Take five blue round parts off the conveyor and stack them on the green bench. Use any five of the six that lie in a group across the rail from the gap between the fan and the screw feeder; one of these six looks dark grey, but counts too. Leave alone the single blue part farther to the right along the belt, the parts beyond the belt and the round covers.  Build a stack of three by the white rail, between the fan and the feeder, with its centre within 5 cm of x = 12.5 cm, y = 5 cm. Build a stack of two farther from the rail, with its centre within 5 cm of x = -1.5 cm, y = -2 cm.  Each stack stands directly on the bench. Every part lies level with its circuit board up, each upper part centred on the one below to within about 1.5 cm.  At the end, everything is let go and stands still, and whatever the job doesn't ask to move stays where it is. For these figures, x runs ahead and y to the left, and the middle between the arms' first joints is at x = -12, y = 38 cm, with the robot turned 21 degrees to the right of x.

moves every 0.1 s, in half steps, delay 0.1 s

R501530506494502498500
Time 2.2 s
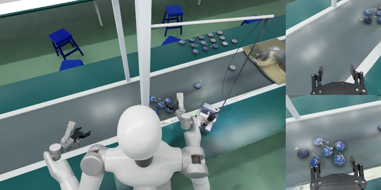C557 R551772402484557581599504516071e578765277 L392777352530560574593500463071e418747239

R502560514487504498500
R501554513487502498500
R502552514488502496500
R503562517488504496500e506500526
R500570517485504497500e506498529
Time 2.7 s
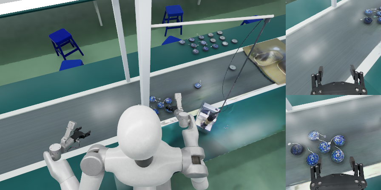C557 R551788404488566574599503513071e576766281 L392777352530560574593500463071e418747239

R503546512490502497500
R502546514488504496500
R504562515484504495500
R500566517482504497500e495500544
R502546514487504498500
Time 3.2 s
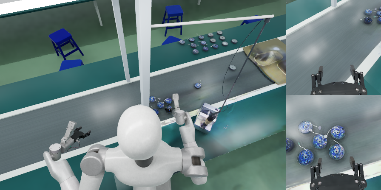C557 R552803407493576565600502509071e575766287 L392777352530560574593500463071e418747239

R502536514492502497500
R501536513494502498500
R500534510494502498500
R500526510e513494519
R500520507497500498500e519492519
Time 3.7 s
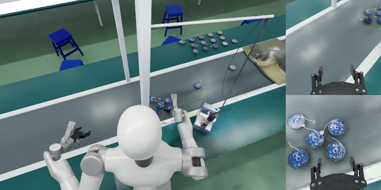C557 R551812410494580560600502507071e575766293 L392777352530560574593500463071e418747239

R508516506
R504512508498500499500
R501514506497502500500
R499514504
R499512504498500499500e513492512
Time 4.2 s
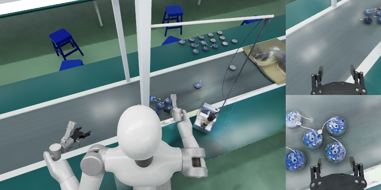C557 R552816411496581558600500507071e577765295 L392777352530560574593500463071e418747239

R500508503e518490513
R506502505
R505500504
hold
hold
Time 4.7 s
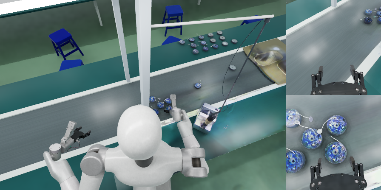C557 R552818411496582558600500507071e578764297 L392777352530560574593500463071e418747239

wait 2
R499520509
R498542516
R499544522
R498532526
R497516525
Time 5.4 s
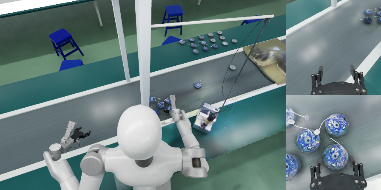C557 R552826415496582558600500507071e578763300 L392777352530560574593500463071e418747239

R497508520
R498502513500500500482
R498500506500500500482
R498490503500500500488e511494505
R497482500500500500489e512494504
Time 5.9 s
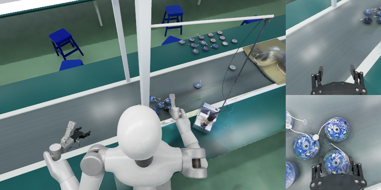C557 R552827418496582557600500507065e577763303 L392777352530560574593500463071e418747239

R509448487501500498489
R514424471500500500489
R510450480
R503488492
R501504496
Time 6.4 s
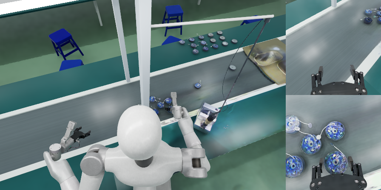C557 R553815415496582558600500507060e580762301 L392777352530560574593500463071e418747239

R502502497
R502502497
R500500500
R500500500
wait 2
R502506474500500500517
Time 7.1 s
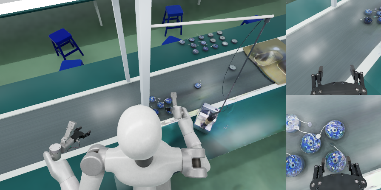C557 R553816414496582557600500507054e580762300 L392777352530560574593500463071e418747239

R502512447500500500517
R502524460500500500511
R501528488
R500530507e512492514
R501532513e512490521
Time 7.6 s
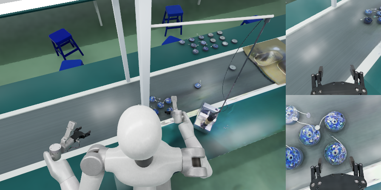C557 R553821408495582558600501507069e582763295 L392777352530560574593500463071e418747239

R505530524
R500528530
R496516526
R496506522
R497500515500500500484
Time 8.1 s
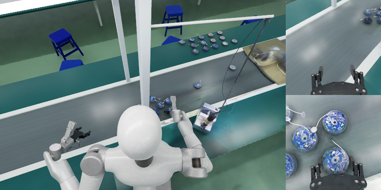C557 R554827413496582557600500506069e582762300 L392777352530560574593500463071e418747239

R497498508500500500484
R498490503500498500489
R499482502500500500490
R507448490502500501490
R512422474
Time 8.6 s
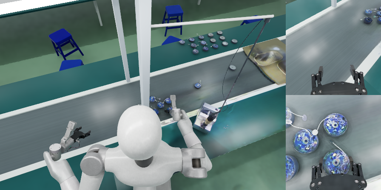C557 R553822413495582557600501507064e582761301 L392777352530560574593500463071e418747239

R513450479
R503488492e514494495
R501504496e510494503
R503498502
R502496504
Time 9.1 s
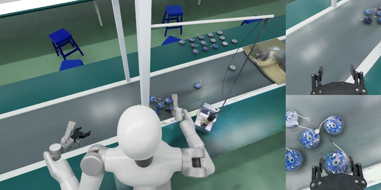C557 R555816410496582557600501507064e585761297 L392777352530560574593500463071e418747239

hold
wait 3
R513500472500504500490
R523498445500508500490
R524504436498508499490
R523506435498506499490
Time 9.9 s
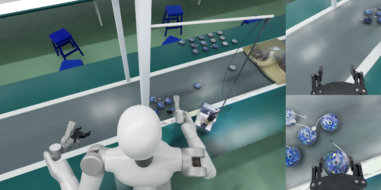C557 R558814405498581558600500503064e587761292 L392777352530560574593500463071e418747239

R526504430497508500490e529486437
R530504425497510500490e531482434
R524504446498506499490
R521506444498506499490
R526502434500510500490
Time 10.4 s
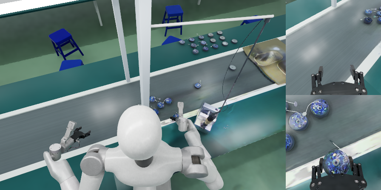C557 R564814391502581558600500497064e591758278 L392777352530560574593500463071e418747239

R528504424497512500490
R520506443497508500490
R518504444497508500490
R526502434498510499490
R530504425497512500490
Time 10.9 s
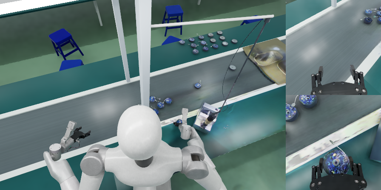C557 R570813377507581558599500488064e593754264 L392777352530560574593500463071e418747239

R521506441497508500490
R520504443497508500490
R526502434500510500490
R530506425498512499490
R519508440496508499490
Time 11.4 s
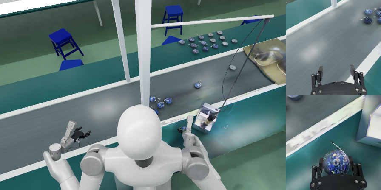C557 R577813360513581557597500477064e594745249 L392777352530560574593500463071e418747239

R517516446497506500490
R521522448
R518526444497504500490
R516522455496504499490
R512518464497504500490
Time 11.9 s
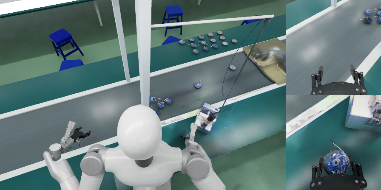C557 R581817349515582556596500473064e594738240 L392777352530560574593500463071e418747239

R508510479
R505514484
R503518492
R501520491
R499516494
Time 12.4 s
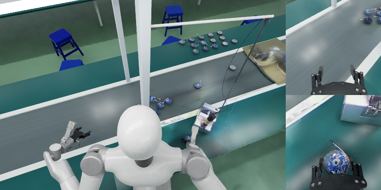C557 R583821345516582555596500472064e594736238 L392777352530560574593500463071e418747239

R500514497
R500516497
R500512497
R500506497500500500514
R500502500500500500507
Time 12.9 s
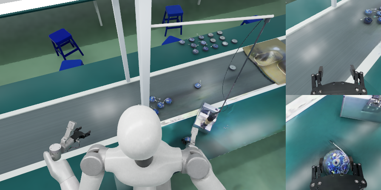C557 R583823345516582555596500472065e594736238 L392777352530560574593500463071e418747239

R498502499500500500505
hold
hold
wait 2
R502464507
R504428515
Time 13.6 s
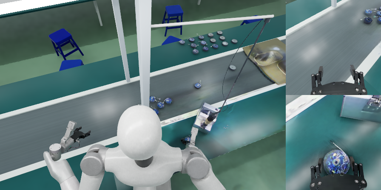C557 R583822345516582555596500472069e594737238 L392777352530560574593500463071e418747239

R490436537500496500500
R471462550500492500500
R462478566503488500500
R459488569504488501500
R472494556503492500500
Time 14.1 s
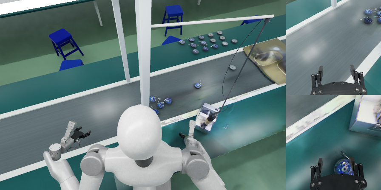C557 R577813355512582555598500478069e594741244 L392777352530560574593500463071e418747239

R470496558503492500500
R462500562502490501500
R462500566502488501500
R462498569503488500500
R460498568503490500500
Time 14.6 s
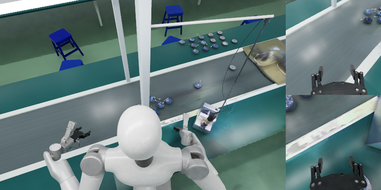C557 R567814370506582557599500488069e593752259 L392777352530560574593500463071e418747239

R459498569503490500500
R472498552501494498500
R472498552500494500500
R465500558500490500500
R460498568502490501500
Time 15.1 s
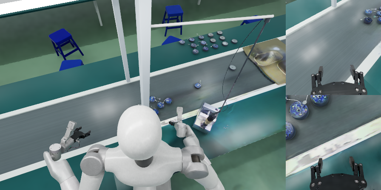C557 R559815382503582556600500495069e590758272 L392777352530560574593500463071e418747239

R472496552503492500500
R471498550503492500500
R464502556500490500500
R459500567502490501500e491502573
R472496552503494500500e502496556
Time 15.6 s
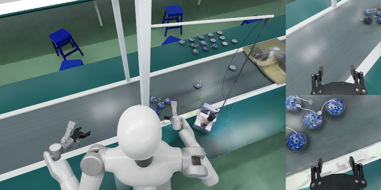C557 R549816397497582557600501504069e586761287 L392777352530560574593500463071e418747239

R473496550501492498500
R470500558501490498500
R463498565502490501500
R472496549502494501500
R477496542501496498500
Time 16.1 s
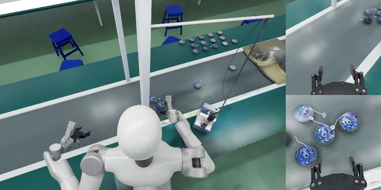C557 R542817409493582557599500511069e584761300 L392777352530560574593500463071e418747239

R477500538500496500500
R477498535e493488540
R484496528501498498500e498488533
R490496525
R492496521500498500500
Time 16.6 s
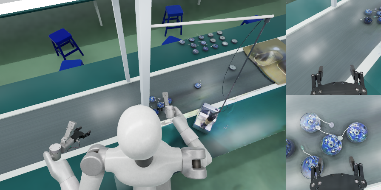C557 R537817416492582557599500514069e581759309 L392777352530560574593500463071e418747239

R491498516
R494498515
R491500513500498500500
R491498513
R495498511
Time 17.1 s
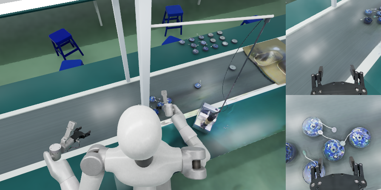C557 R535817420491582556599500515069e579758313 L392777352530560574593500463071e418747239

R495498506e507492508
Re509494504
R506498502
R506498502
R504498501
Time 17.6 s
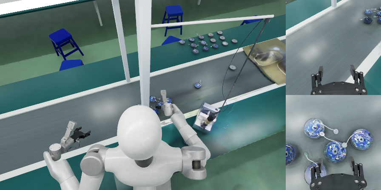C557 R534817421491582556599501515069e580757314 L392777352530560574593500463071e418747239

hold
hold
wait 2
R497522510
R495546521
R491546526
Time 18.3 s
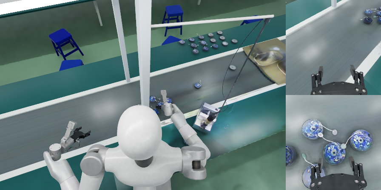C557 R535820422491582557599500515069e579757315 L392777352530560574593500463071e418747239

R492534529
R494518525
R494510518
R495502511502498501484
R495500506502498501484
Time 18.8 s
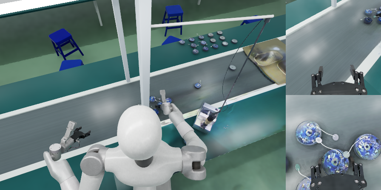C557 R533827428491582557599501515065e575756320 L392777352530560574593500463071e418747239

R499492502501500498489
R500482500501500498489
R505452486500500500489
R517430470
R513452479
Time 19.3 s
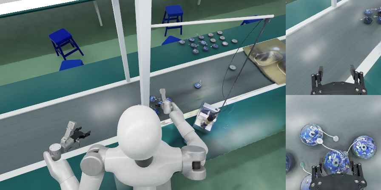C557 R534817426491582557599500515065e577756319 L392777352530560574593500463071e418747239

R504490491
R501506496
hold
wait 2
R514500473500504500490
R529496447500508500490
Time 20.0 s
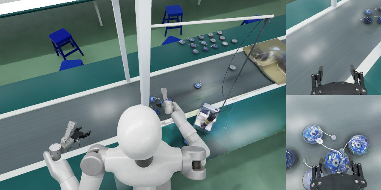C557 R536815424492581558599500514065e580756315 L392777352530560574593500463071e418747239

R525502456
R524502453497504500490
R533496445499508502490
R540498435500510500490
R538500431500510500490
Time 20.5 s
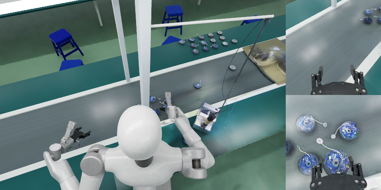C557 R544814411496582558600500507065e586758303 L392777352530560574593500463071e418747239

R537498433500510500490e535496439
R540500432498510499490e534492440
R530500452498506499490
R528500451500508500490
R534496443500510500490
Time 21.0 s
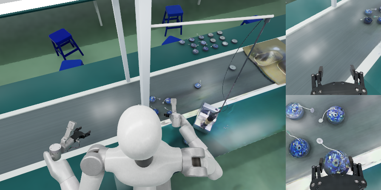C557 R551812398500582558600500500065e592758290 L392777352530560574593500463071e418747239

R538498431498510499490
R527500450498508499490
R527502450497506500490
R534496443500508500490
R541496433498510499490
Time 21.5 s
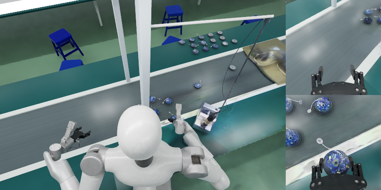C557 R559811385504581558600501492065e597754278 L392777352530560574593500463071e418747239

R526500447498508499490
R527500450498508499490
R534498440500510500490
R540498432498510499490
R526502447497506500490
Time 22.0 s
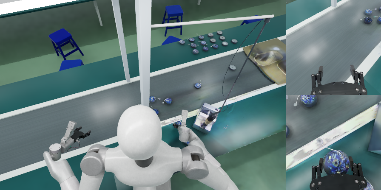C557 R569809369510581557599500483065e602746263 L392777352530560574593500463071e418747239

R526502447497506500490e507468450
R532498439500508500490e505460442
R536500430498510499490
R526504444496508499490
R524514450497506500490
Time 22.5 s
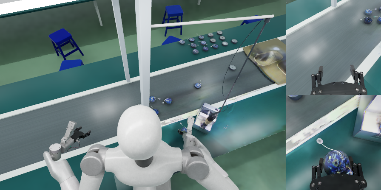C557 R576809358514581556597500477065e605737252 L392777352530560574593500463071e418747239

R524518453
R527524450498504499490
R521520458
R518516466497504500490
R511510478
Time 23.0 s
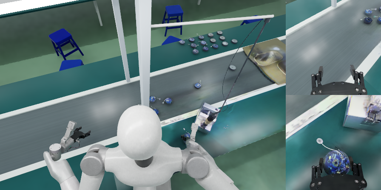C557 R581813347515582556596500473065e605729245 L392777352530560574593500463071e418747239

R505512489
R504516495
R502518497
R501514498
R501512498
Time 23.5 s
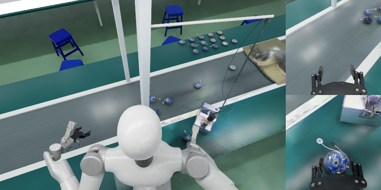C557 R583816345516582555596500472065e605728244 L392777352530560574593500463071e418747239

R501512498
R502510501
R500504503500500500514
R500502503501500498506
R499500502501500498505
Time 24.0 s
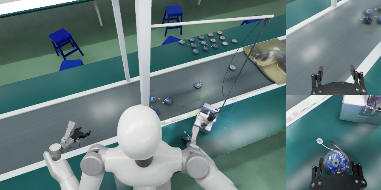C557 R583818345516582555596500473068e605728244 L392777352530560574593500463071e418747239

hold
hold
hold
R503464510
R505428516
R495438538502496501500
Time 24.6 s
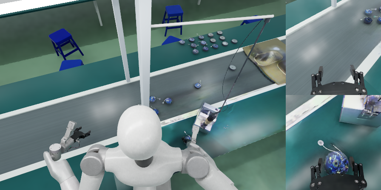C557 R583811347516582555596500472069e605729245 L392777352530560574593500463071e418747239

R483466554500492500500
R486480549
R484490555503494500500
R480504562500494500500
R480500572503494500500
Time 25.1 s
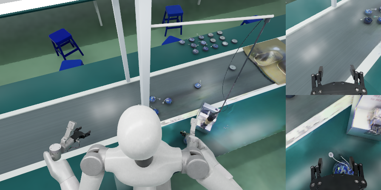C557 R579808358513583555597500477069e607734253 L392777352530560574593500463071e418747239

R477498575504492501500
R477502575503492500500
R476504577502492501500e479552559
R483500557502494501500
R483500557503494502500
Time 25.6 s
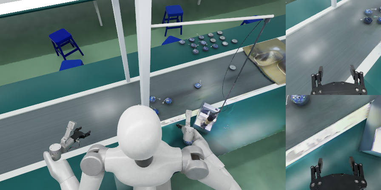C557 R574810375509582556599500484069e604746267 L392777352530560574593500463071e418747239

R478506563502492501500
R476504574503492500500
R482500556
R482500556502494501500
R478506563500492500500
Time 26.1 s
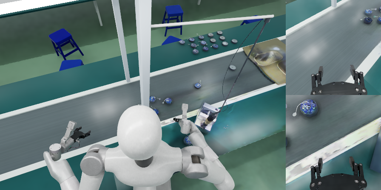C557 R569812388506582557600500490069e600752279 L392777352530560574593500463071e418747239

R476504574500492500500
R480502555
R482500556502494501500
R478506563502492501500
R477504572503492500500
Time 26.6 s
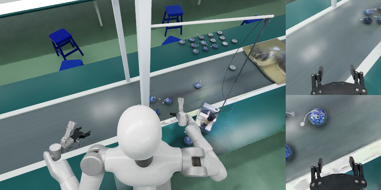C557 R564814402502582557600500496069e596755291 L392777352530560574593500463071e418747239

R481500553
R481502553500494500500
R477508562500492500500
R477504570500492500500
R481500553502494501500
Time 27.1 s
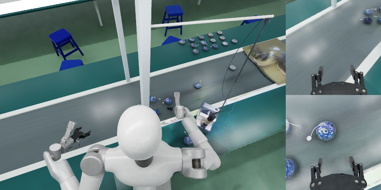C557 R558816418498582557600500503069e591755306 L392777352530560574593500463071e418747239

R486498547
R488502541500498500500
R485500538
R489500532500496500500
R490502525
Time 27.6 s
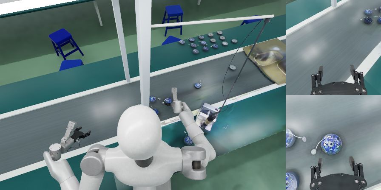C557 R555817428497582557600500506069e586753315 L392777352530560574593500463071e418747239

R496500519
R493500517
R494500515
R492500514
R494502515
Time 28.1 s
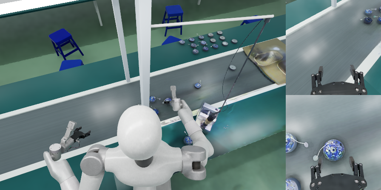C557 R554817431497582557600500506069e584752319 L392777352530560574593500463071e418747239

R495502511
R496500505
hold
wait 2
R499524509
R497546518
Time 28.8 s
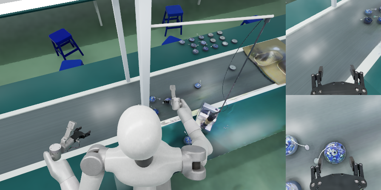C557 R553819434496582558600500506069e582752322 L392777352530560574593500463071e418747239

R499546522
R497532528
R497516525
R496506519
R499502512500498500484
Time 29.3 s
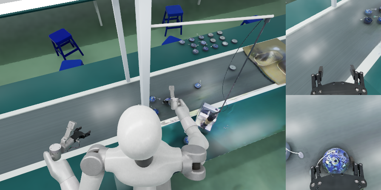C557 R553827439497582557600500506069e578750327 L392777352530560574593500463071e418747239

R500500507500498500484
R500490503500500500489
R500482500500500500489
R502452484500500500489
R505428466
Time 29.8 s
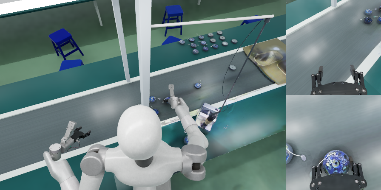C557 R552823440496582557600500507065e578749328 L392777352530560574593500463071e418747239

R505452476
R505490489
R505506494
R502502497
hold
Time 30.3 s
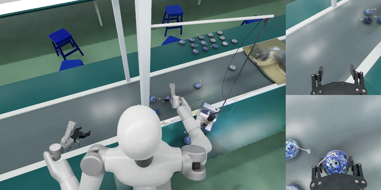C557 R553816436496582557600500507065e583751322 L392777352530560574593500463071e418747239

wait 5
R502498474
R503498445500496500490
R504504426
R507504423500496500490
R504504436
R506504435498496499490
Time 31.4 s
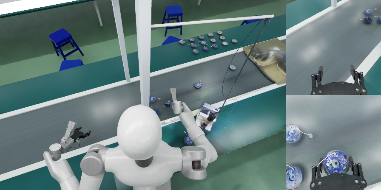C557 R553814422494581558600500510065e589754311 L392777352530560574593500463071e418747239

R503502431
R504502424500496500490
R503504448
R504504446498496499490
R504498436
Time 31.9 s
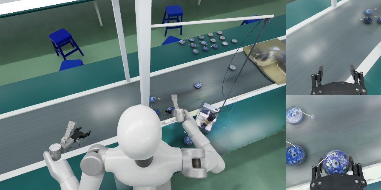C557 R554814407493582557599500513065e596753298 L392777352530560574593500463071e418747239

R505502425500496500490
R504504444e528482461
R502506442497496500490
R504502434
R505504422498496499490
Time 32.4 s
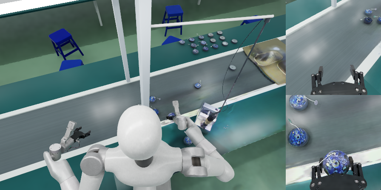C557 R555813390490581557599500516065e604749286 L392777352530560574593500463071e418747239

R502506442
R503516448
R505520449500498500490
R503524445
R503520455
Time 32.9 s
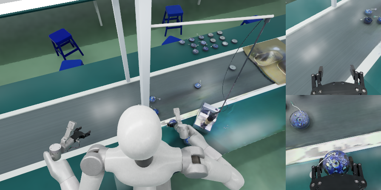C557 R555816378490582557598500517065e608744278 L392777352530560574593500463071e418747239

R499516464500498500490
R499510477
R498514486
R499516494
R499520494
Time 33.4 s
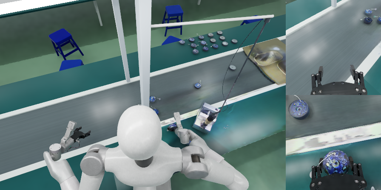C557 R556820372490582557598500518065e610741274 L392777352530560574593500463071e418747239

R498518496
R496516495
R498514496
R498512496
R497508498499498502514
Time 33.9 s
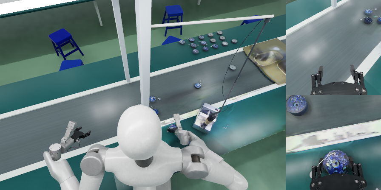C557 R556823371490582557598500518065e609742274 L392777352530560574593500463071e418747239

R496504499499498502506
R500502500500500500505e494506495
Re494506495
hold
hold
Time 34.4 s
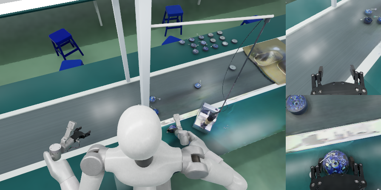C557 R556824371489582557598500519069e609742273 L392777352530560574593500463071e418747239

hold
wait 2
R499464509
R497428518
R477436535501496498500
R457464548503494500500
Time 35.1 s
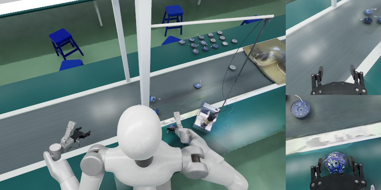C557 R554815373489583555598500520069e608743275 L392777352530560574593500463071e418747239

R455478544
R456490547502496501500
R451502551500494500500
R445500559503494500500
R462498542
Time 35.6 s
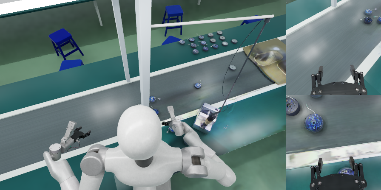C557 R543814383486582555597500524069e602751284 L392777352530560574593500463071e418747239

R462500539502496501500
R455506544500492500500
R445504552502492501500
R459500542
R465502534502496501500
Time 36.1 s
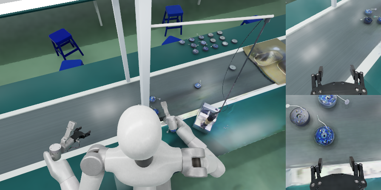C557 R533816394483582555596500529069e593756295 L392777352530560574593500463071e418747239

R470504530
R473502527
R476500522500498500500
R480500517e493496527
R484500515e497494525
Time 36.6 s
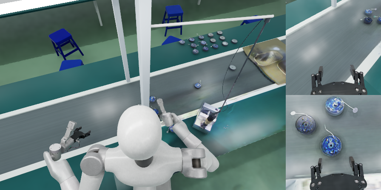C557 R526817400482582554595501531069e588758302 L392777352530560574593500463071e418747239

R491498516501498498500
R491500513
R489500512
R487500511
R491500509
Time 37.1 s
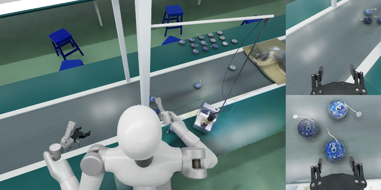C557 R523817403482582554595500531069e586758306 L392777352530560574593500463071e418747239

R495500504
hold
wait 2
R496522509
R493546520
R492544524
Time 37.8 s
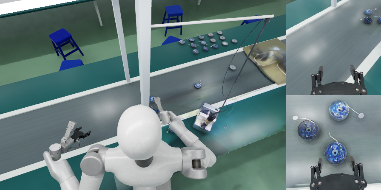C557 R522822405482582554595500532069e584758308 L392777352530560574593500463071e418747239

R490532527
R491516526
R494508518
R496502512502498501484
R496500505500498500484
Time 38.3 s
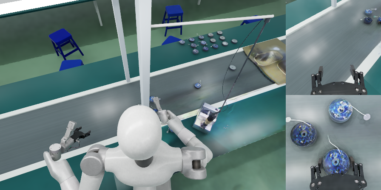C557 R520827410481582554595501532065e581758312 L392777352530560574593500463071e418747239

R500490503500500500489
R502482501500500500489
R513450489500500500489
R525424479
R518448486
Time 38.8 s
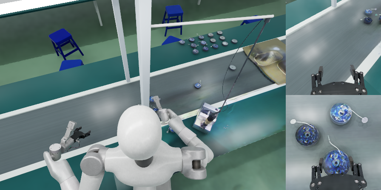C557 R521817408481582554594500533065e583757311 L392777352530560574593500463071e418747239

R508488493
R504504495
hold
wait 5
R516496482500504500490
R533492465500506500490
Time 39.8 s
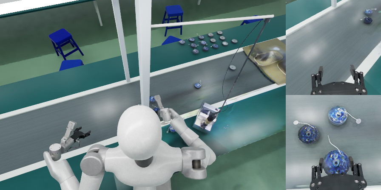C557 R523815407481582554595500532065e586757309 L392777352530560574593500463071e418747239

R545492449500506500490
R550492445500506500490
R535498459
R538498458498504499490
R544490450500506500490
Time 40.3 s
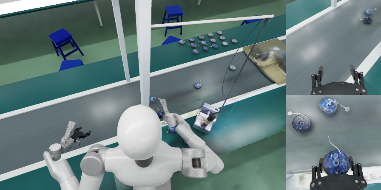C557 R533812396483582555596501527065e595755296 L392777352530560574593500463071e418747239

R549492447501508498490
R548496444498506499490
R547496443498506499490e547462453
R551494443498506499490
R536498457
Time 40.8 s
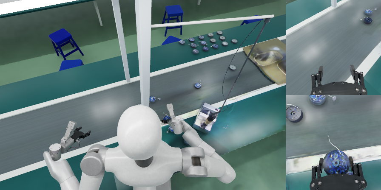C557 R545809382487581557598501521065e605748285 L392777352530560574593500463071e418747239

R535512462500502497490
R532518459
R533520458498502499490
R528516466
R523514472
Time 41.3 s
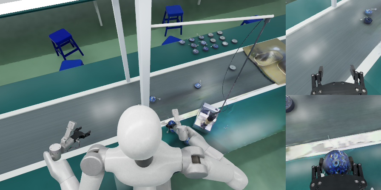C557 R552812375488581557598500519065e611740278 L392777352530560574593500463071e418747239

R515508483
R506512492e497502490
R502516497e493508492
R502520494
R502516497
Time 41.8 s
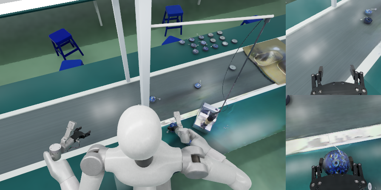C557 R555815372489582557598500520065e612738275 L392777352530560574593500463071e418747239

R501516496
R501516496
R500512497
R498508499499502502514
R497504500500502500506
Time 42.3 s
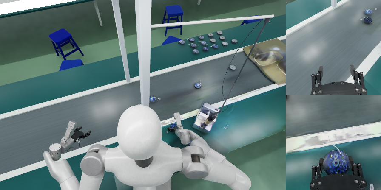C557 R556818371489582556598500519065e612738275 L392777352530560574593500463071e418747239

R500502500500500500505
hold
hold
hold
hold
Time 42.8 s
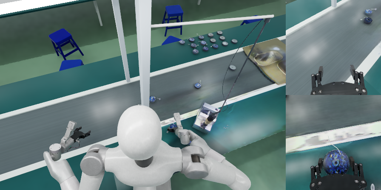C557 R556818371489582556598500519069e612739275 L392777352530560574593500463071e418747239

hold
R497464508
R495428516
R474438536503494500500
R454466546503490500500
R447480546502490501500
R445488549502490501500
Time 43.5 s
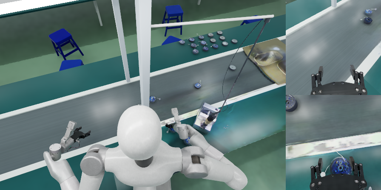C557 R550809376487582555597500523069e610742280 L392777352530560574593500463071e418747239

R443500550503488500500
R439504552502488501500
R456502537502492501500
R456500537502490501500
R448508541500484500500
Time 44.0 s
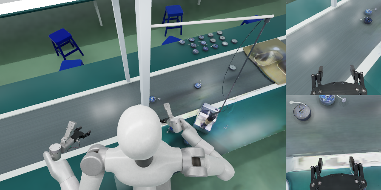C557 R536810387481582554594500533069e601750292 L392777352530560574593500463071e418747239

R441506551502484501500
R457502538502488501500
R457502535502488501500
R449508542501486498500
R440508548500484500500
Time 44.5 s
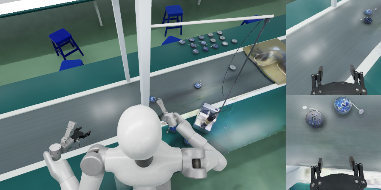C557 R525812396475582551590500544069e596753303 L392777352530560574593500463071e418747239

R456502537502488501500e483490554
R460502538503488500500e483486554
R453506545501486498500
R445504549501484498500
R456500537502488501500
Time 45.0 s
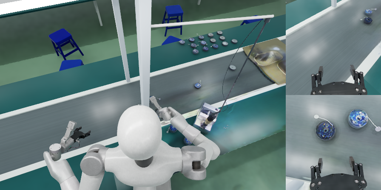C557 R511816407468582547582500557069e588751317 L392777352530560574593500463071e418747239

R464500533502492501500
R469502529
R468500526500496500500
R473500520500496500500
R478500516501496498500
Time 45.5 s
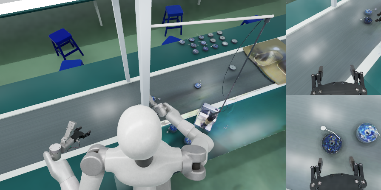C557 R504817413465582545580501560069e581750325 L392777352530560574593500463071e418747239

R483500513
R485500511502496501500
R486502509
R487502511
R487500511
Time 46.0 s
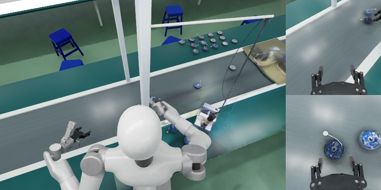C557 R500817416464582545579500562069e578749328 L392777352530560574593500463071e418747239

R490500507500498500500
R495500504e499492512
hold
R502498504
hold
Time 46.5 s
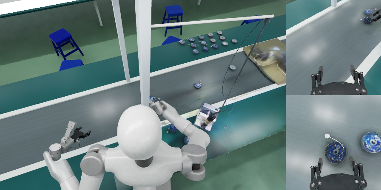C557 R499817417463582545578501563069e577748330 L392777352530560574593500463071e418747239

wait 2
R495522506
R489544512
R481544516
R477532521
R481518519
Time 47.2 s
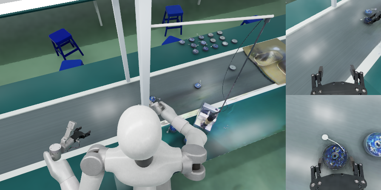C557 R496825420464582545578500562069e572748332 L392777352530560574593500463071e418747239

R486510512
R490502507500498500484
R493498502500498500484
R496490502500500500489
R497482500500500500489
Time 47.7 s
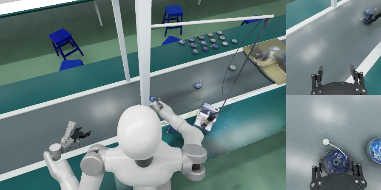C557 R495827422464582544578500563065e569747334 L392777352530560574593500463071e418747239

R509448491500500500489
R524422480
R519448487
R509488494
R501504496
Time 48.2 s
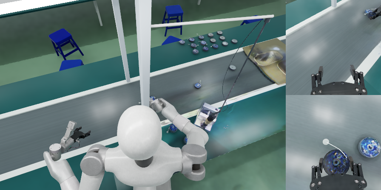C557 R498815420464582545578500563065e575747332 L392777352530560574593500463071e418747239

hold
hold
R519498481500506500490
R540492465500510500490
R554494453499514502490
R558492451499514502490
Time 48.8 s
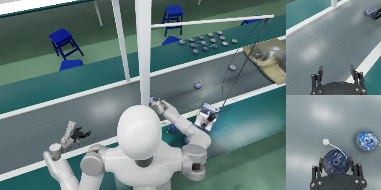C557 R504813415467582548582500557065e580749326 L392777352530560574593500463071e418747239

R544496460500510500490
R545496461498512499490
R550492455497514500490
R555492451500514500490
R536498467500508500490
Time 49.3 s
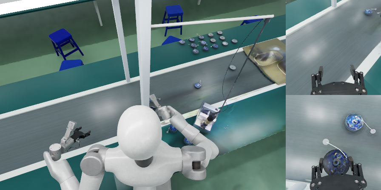C557 R515811405472582550587500548065e589752315 L392777352530560574593500463071e418747239

R535498466500508500490e533490472
R548490461500512500490e542486463
R560490452498512499490
R542494466500510500490
R540494465500510500490
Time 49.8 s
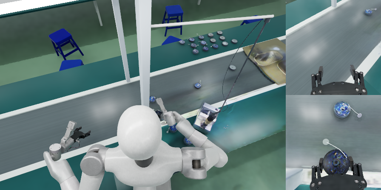C557 R527808395477582553592500539065e599749304 L392777352530560574593500463071e418747239

R549490457500512500490
R560490452498514499490
R542498463498510499490
R540496465500508500490
R549492457500512500490
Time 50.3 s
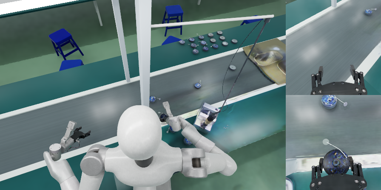C557 R537806386482581555595501530065e607745293 L392777352530560574593500463071e418747239

R561494450500514497490
R540498462498508499490
R540510465498506499490
R542516466500508500490
R542520463498506499490
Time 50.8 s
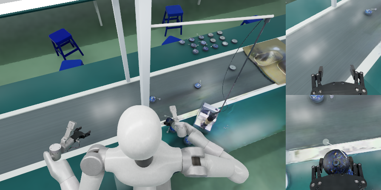C557 R548805377487581557598501522065e613737285 L392777352530560574593500463071e418747239

R532516469
R528512476498502499490
R516508485
R506512492
R502514497
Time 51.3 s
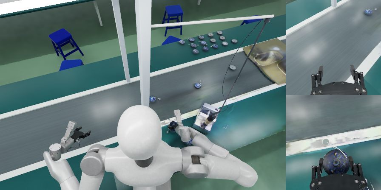C557 R555808372489582556598500519065e617731281 L392777352530560574593500463071e418747239

R504518498
R502516497
R502516497
R502516497
R501512498
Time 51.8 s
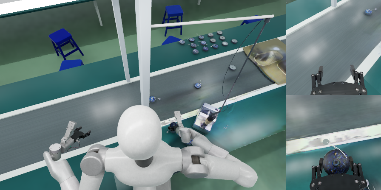C557 R556812371489582556598500519065e617731280 L392777352530560574593500463071e418747239

R498506499500502500514
R497504500500502500506
R497502500500500500505
hold
hold
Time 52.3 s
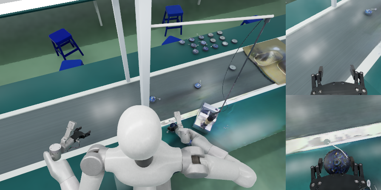C557 R555813371489582556598500519069e617731280 L392777352530560574593500463071e418747239

hold
R502480501
R502460501
R500426503
R500402500
R502434501
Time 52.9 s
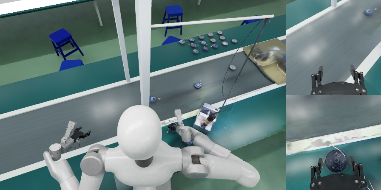C557 R555803371489582555598501518069e619728281 L392777352530560574593500463071e418747239

R503478502
hold
hold
hold
hold
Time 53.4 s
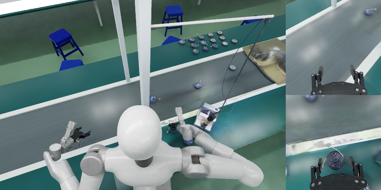C557 R555797371489582556598500519069e620724281 L392777352530560574593500463071e418747239

hold
hold
hold
hold
hold
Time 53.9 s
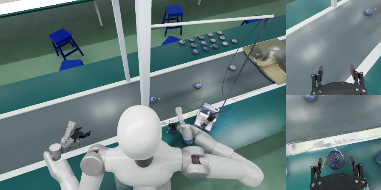C557 R555797371489582556598500519069e620724281 L392777352530560574593500463071e418747239

hold
hold
hold
hold
hold
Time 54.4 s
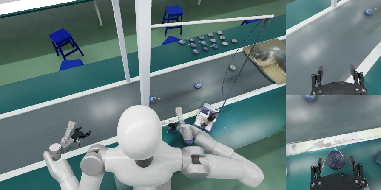C557 R555797371489582556598500519069e620724281 L392777352530560574593500463071e418747239

done
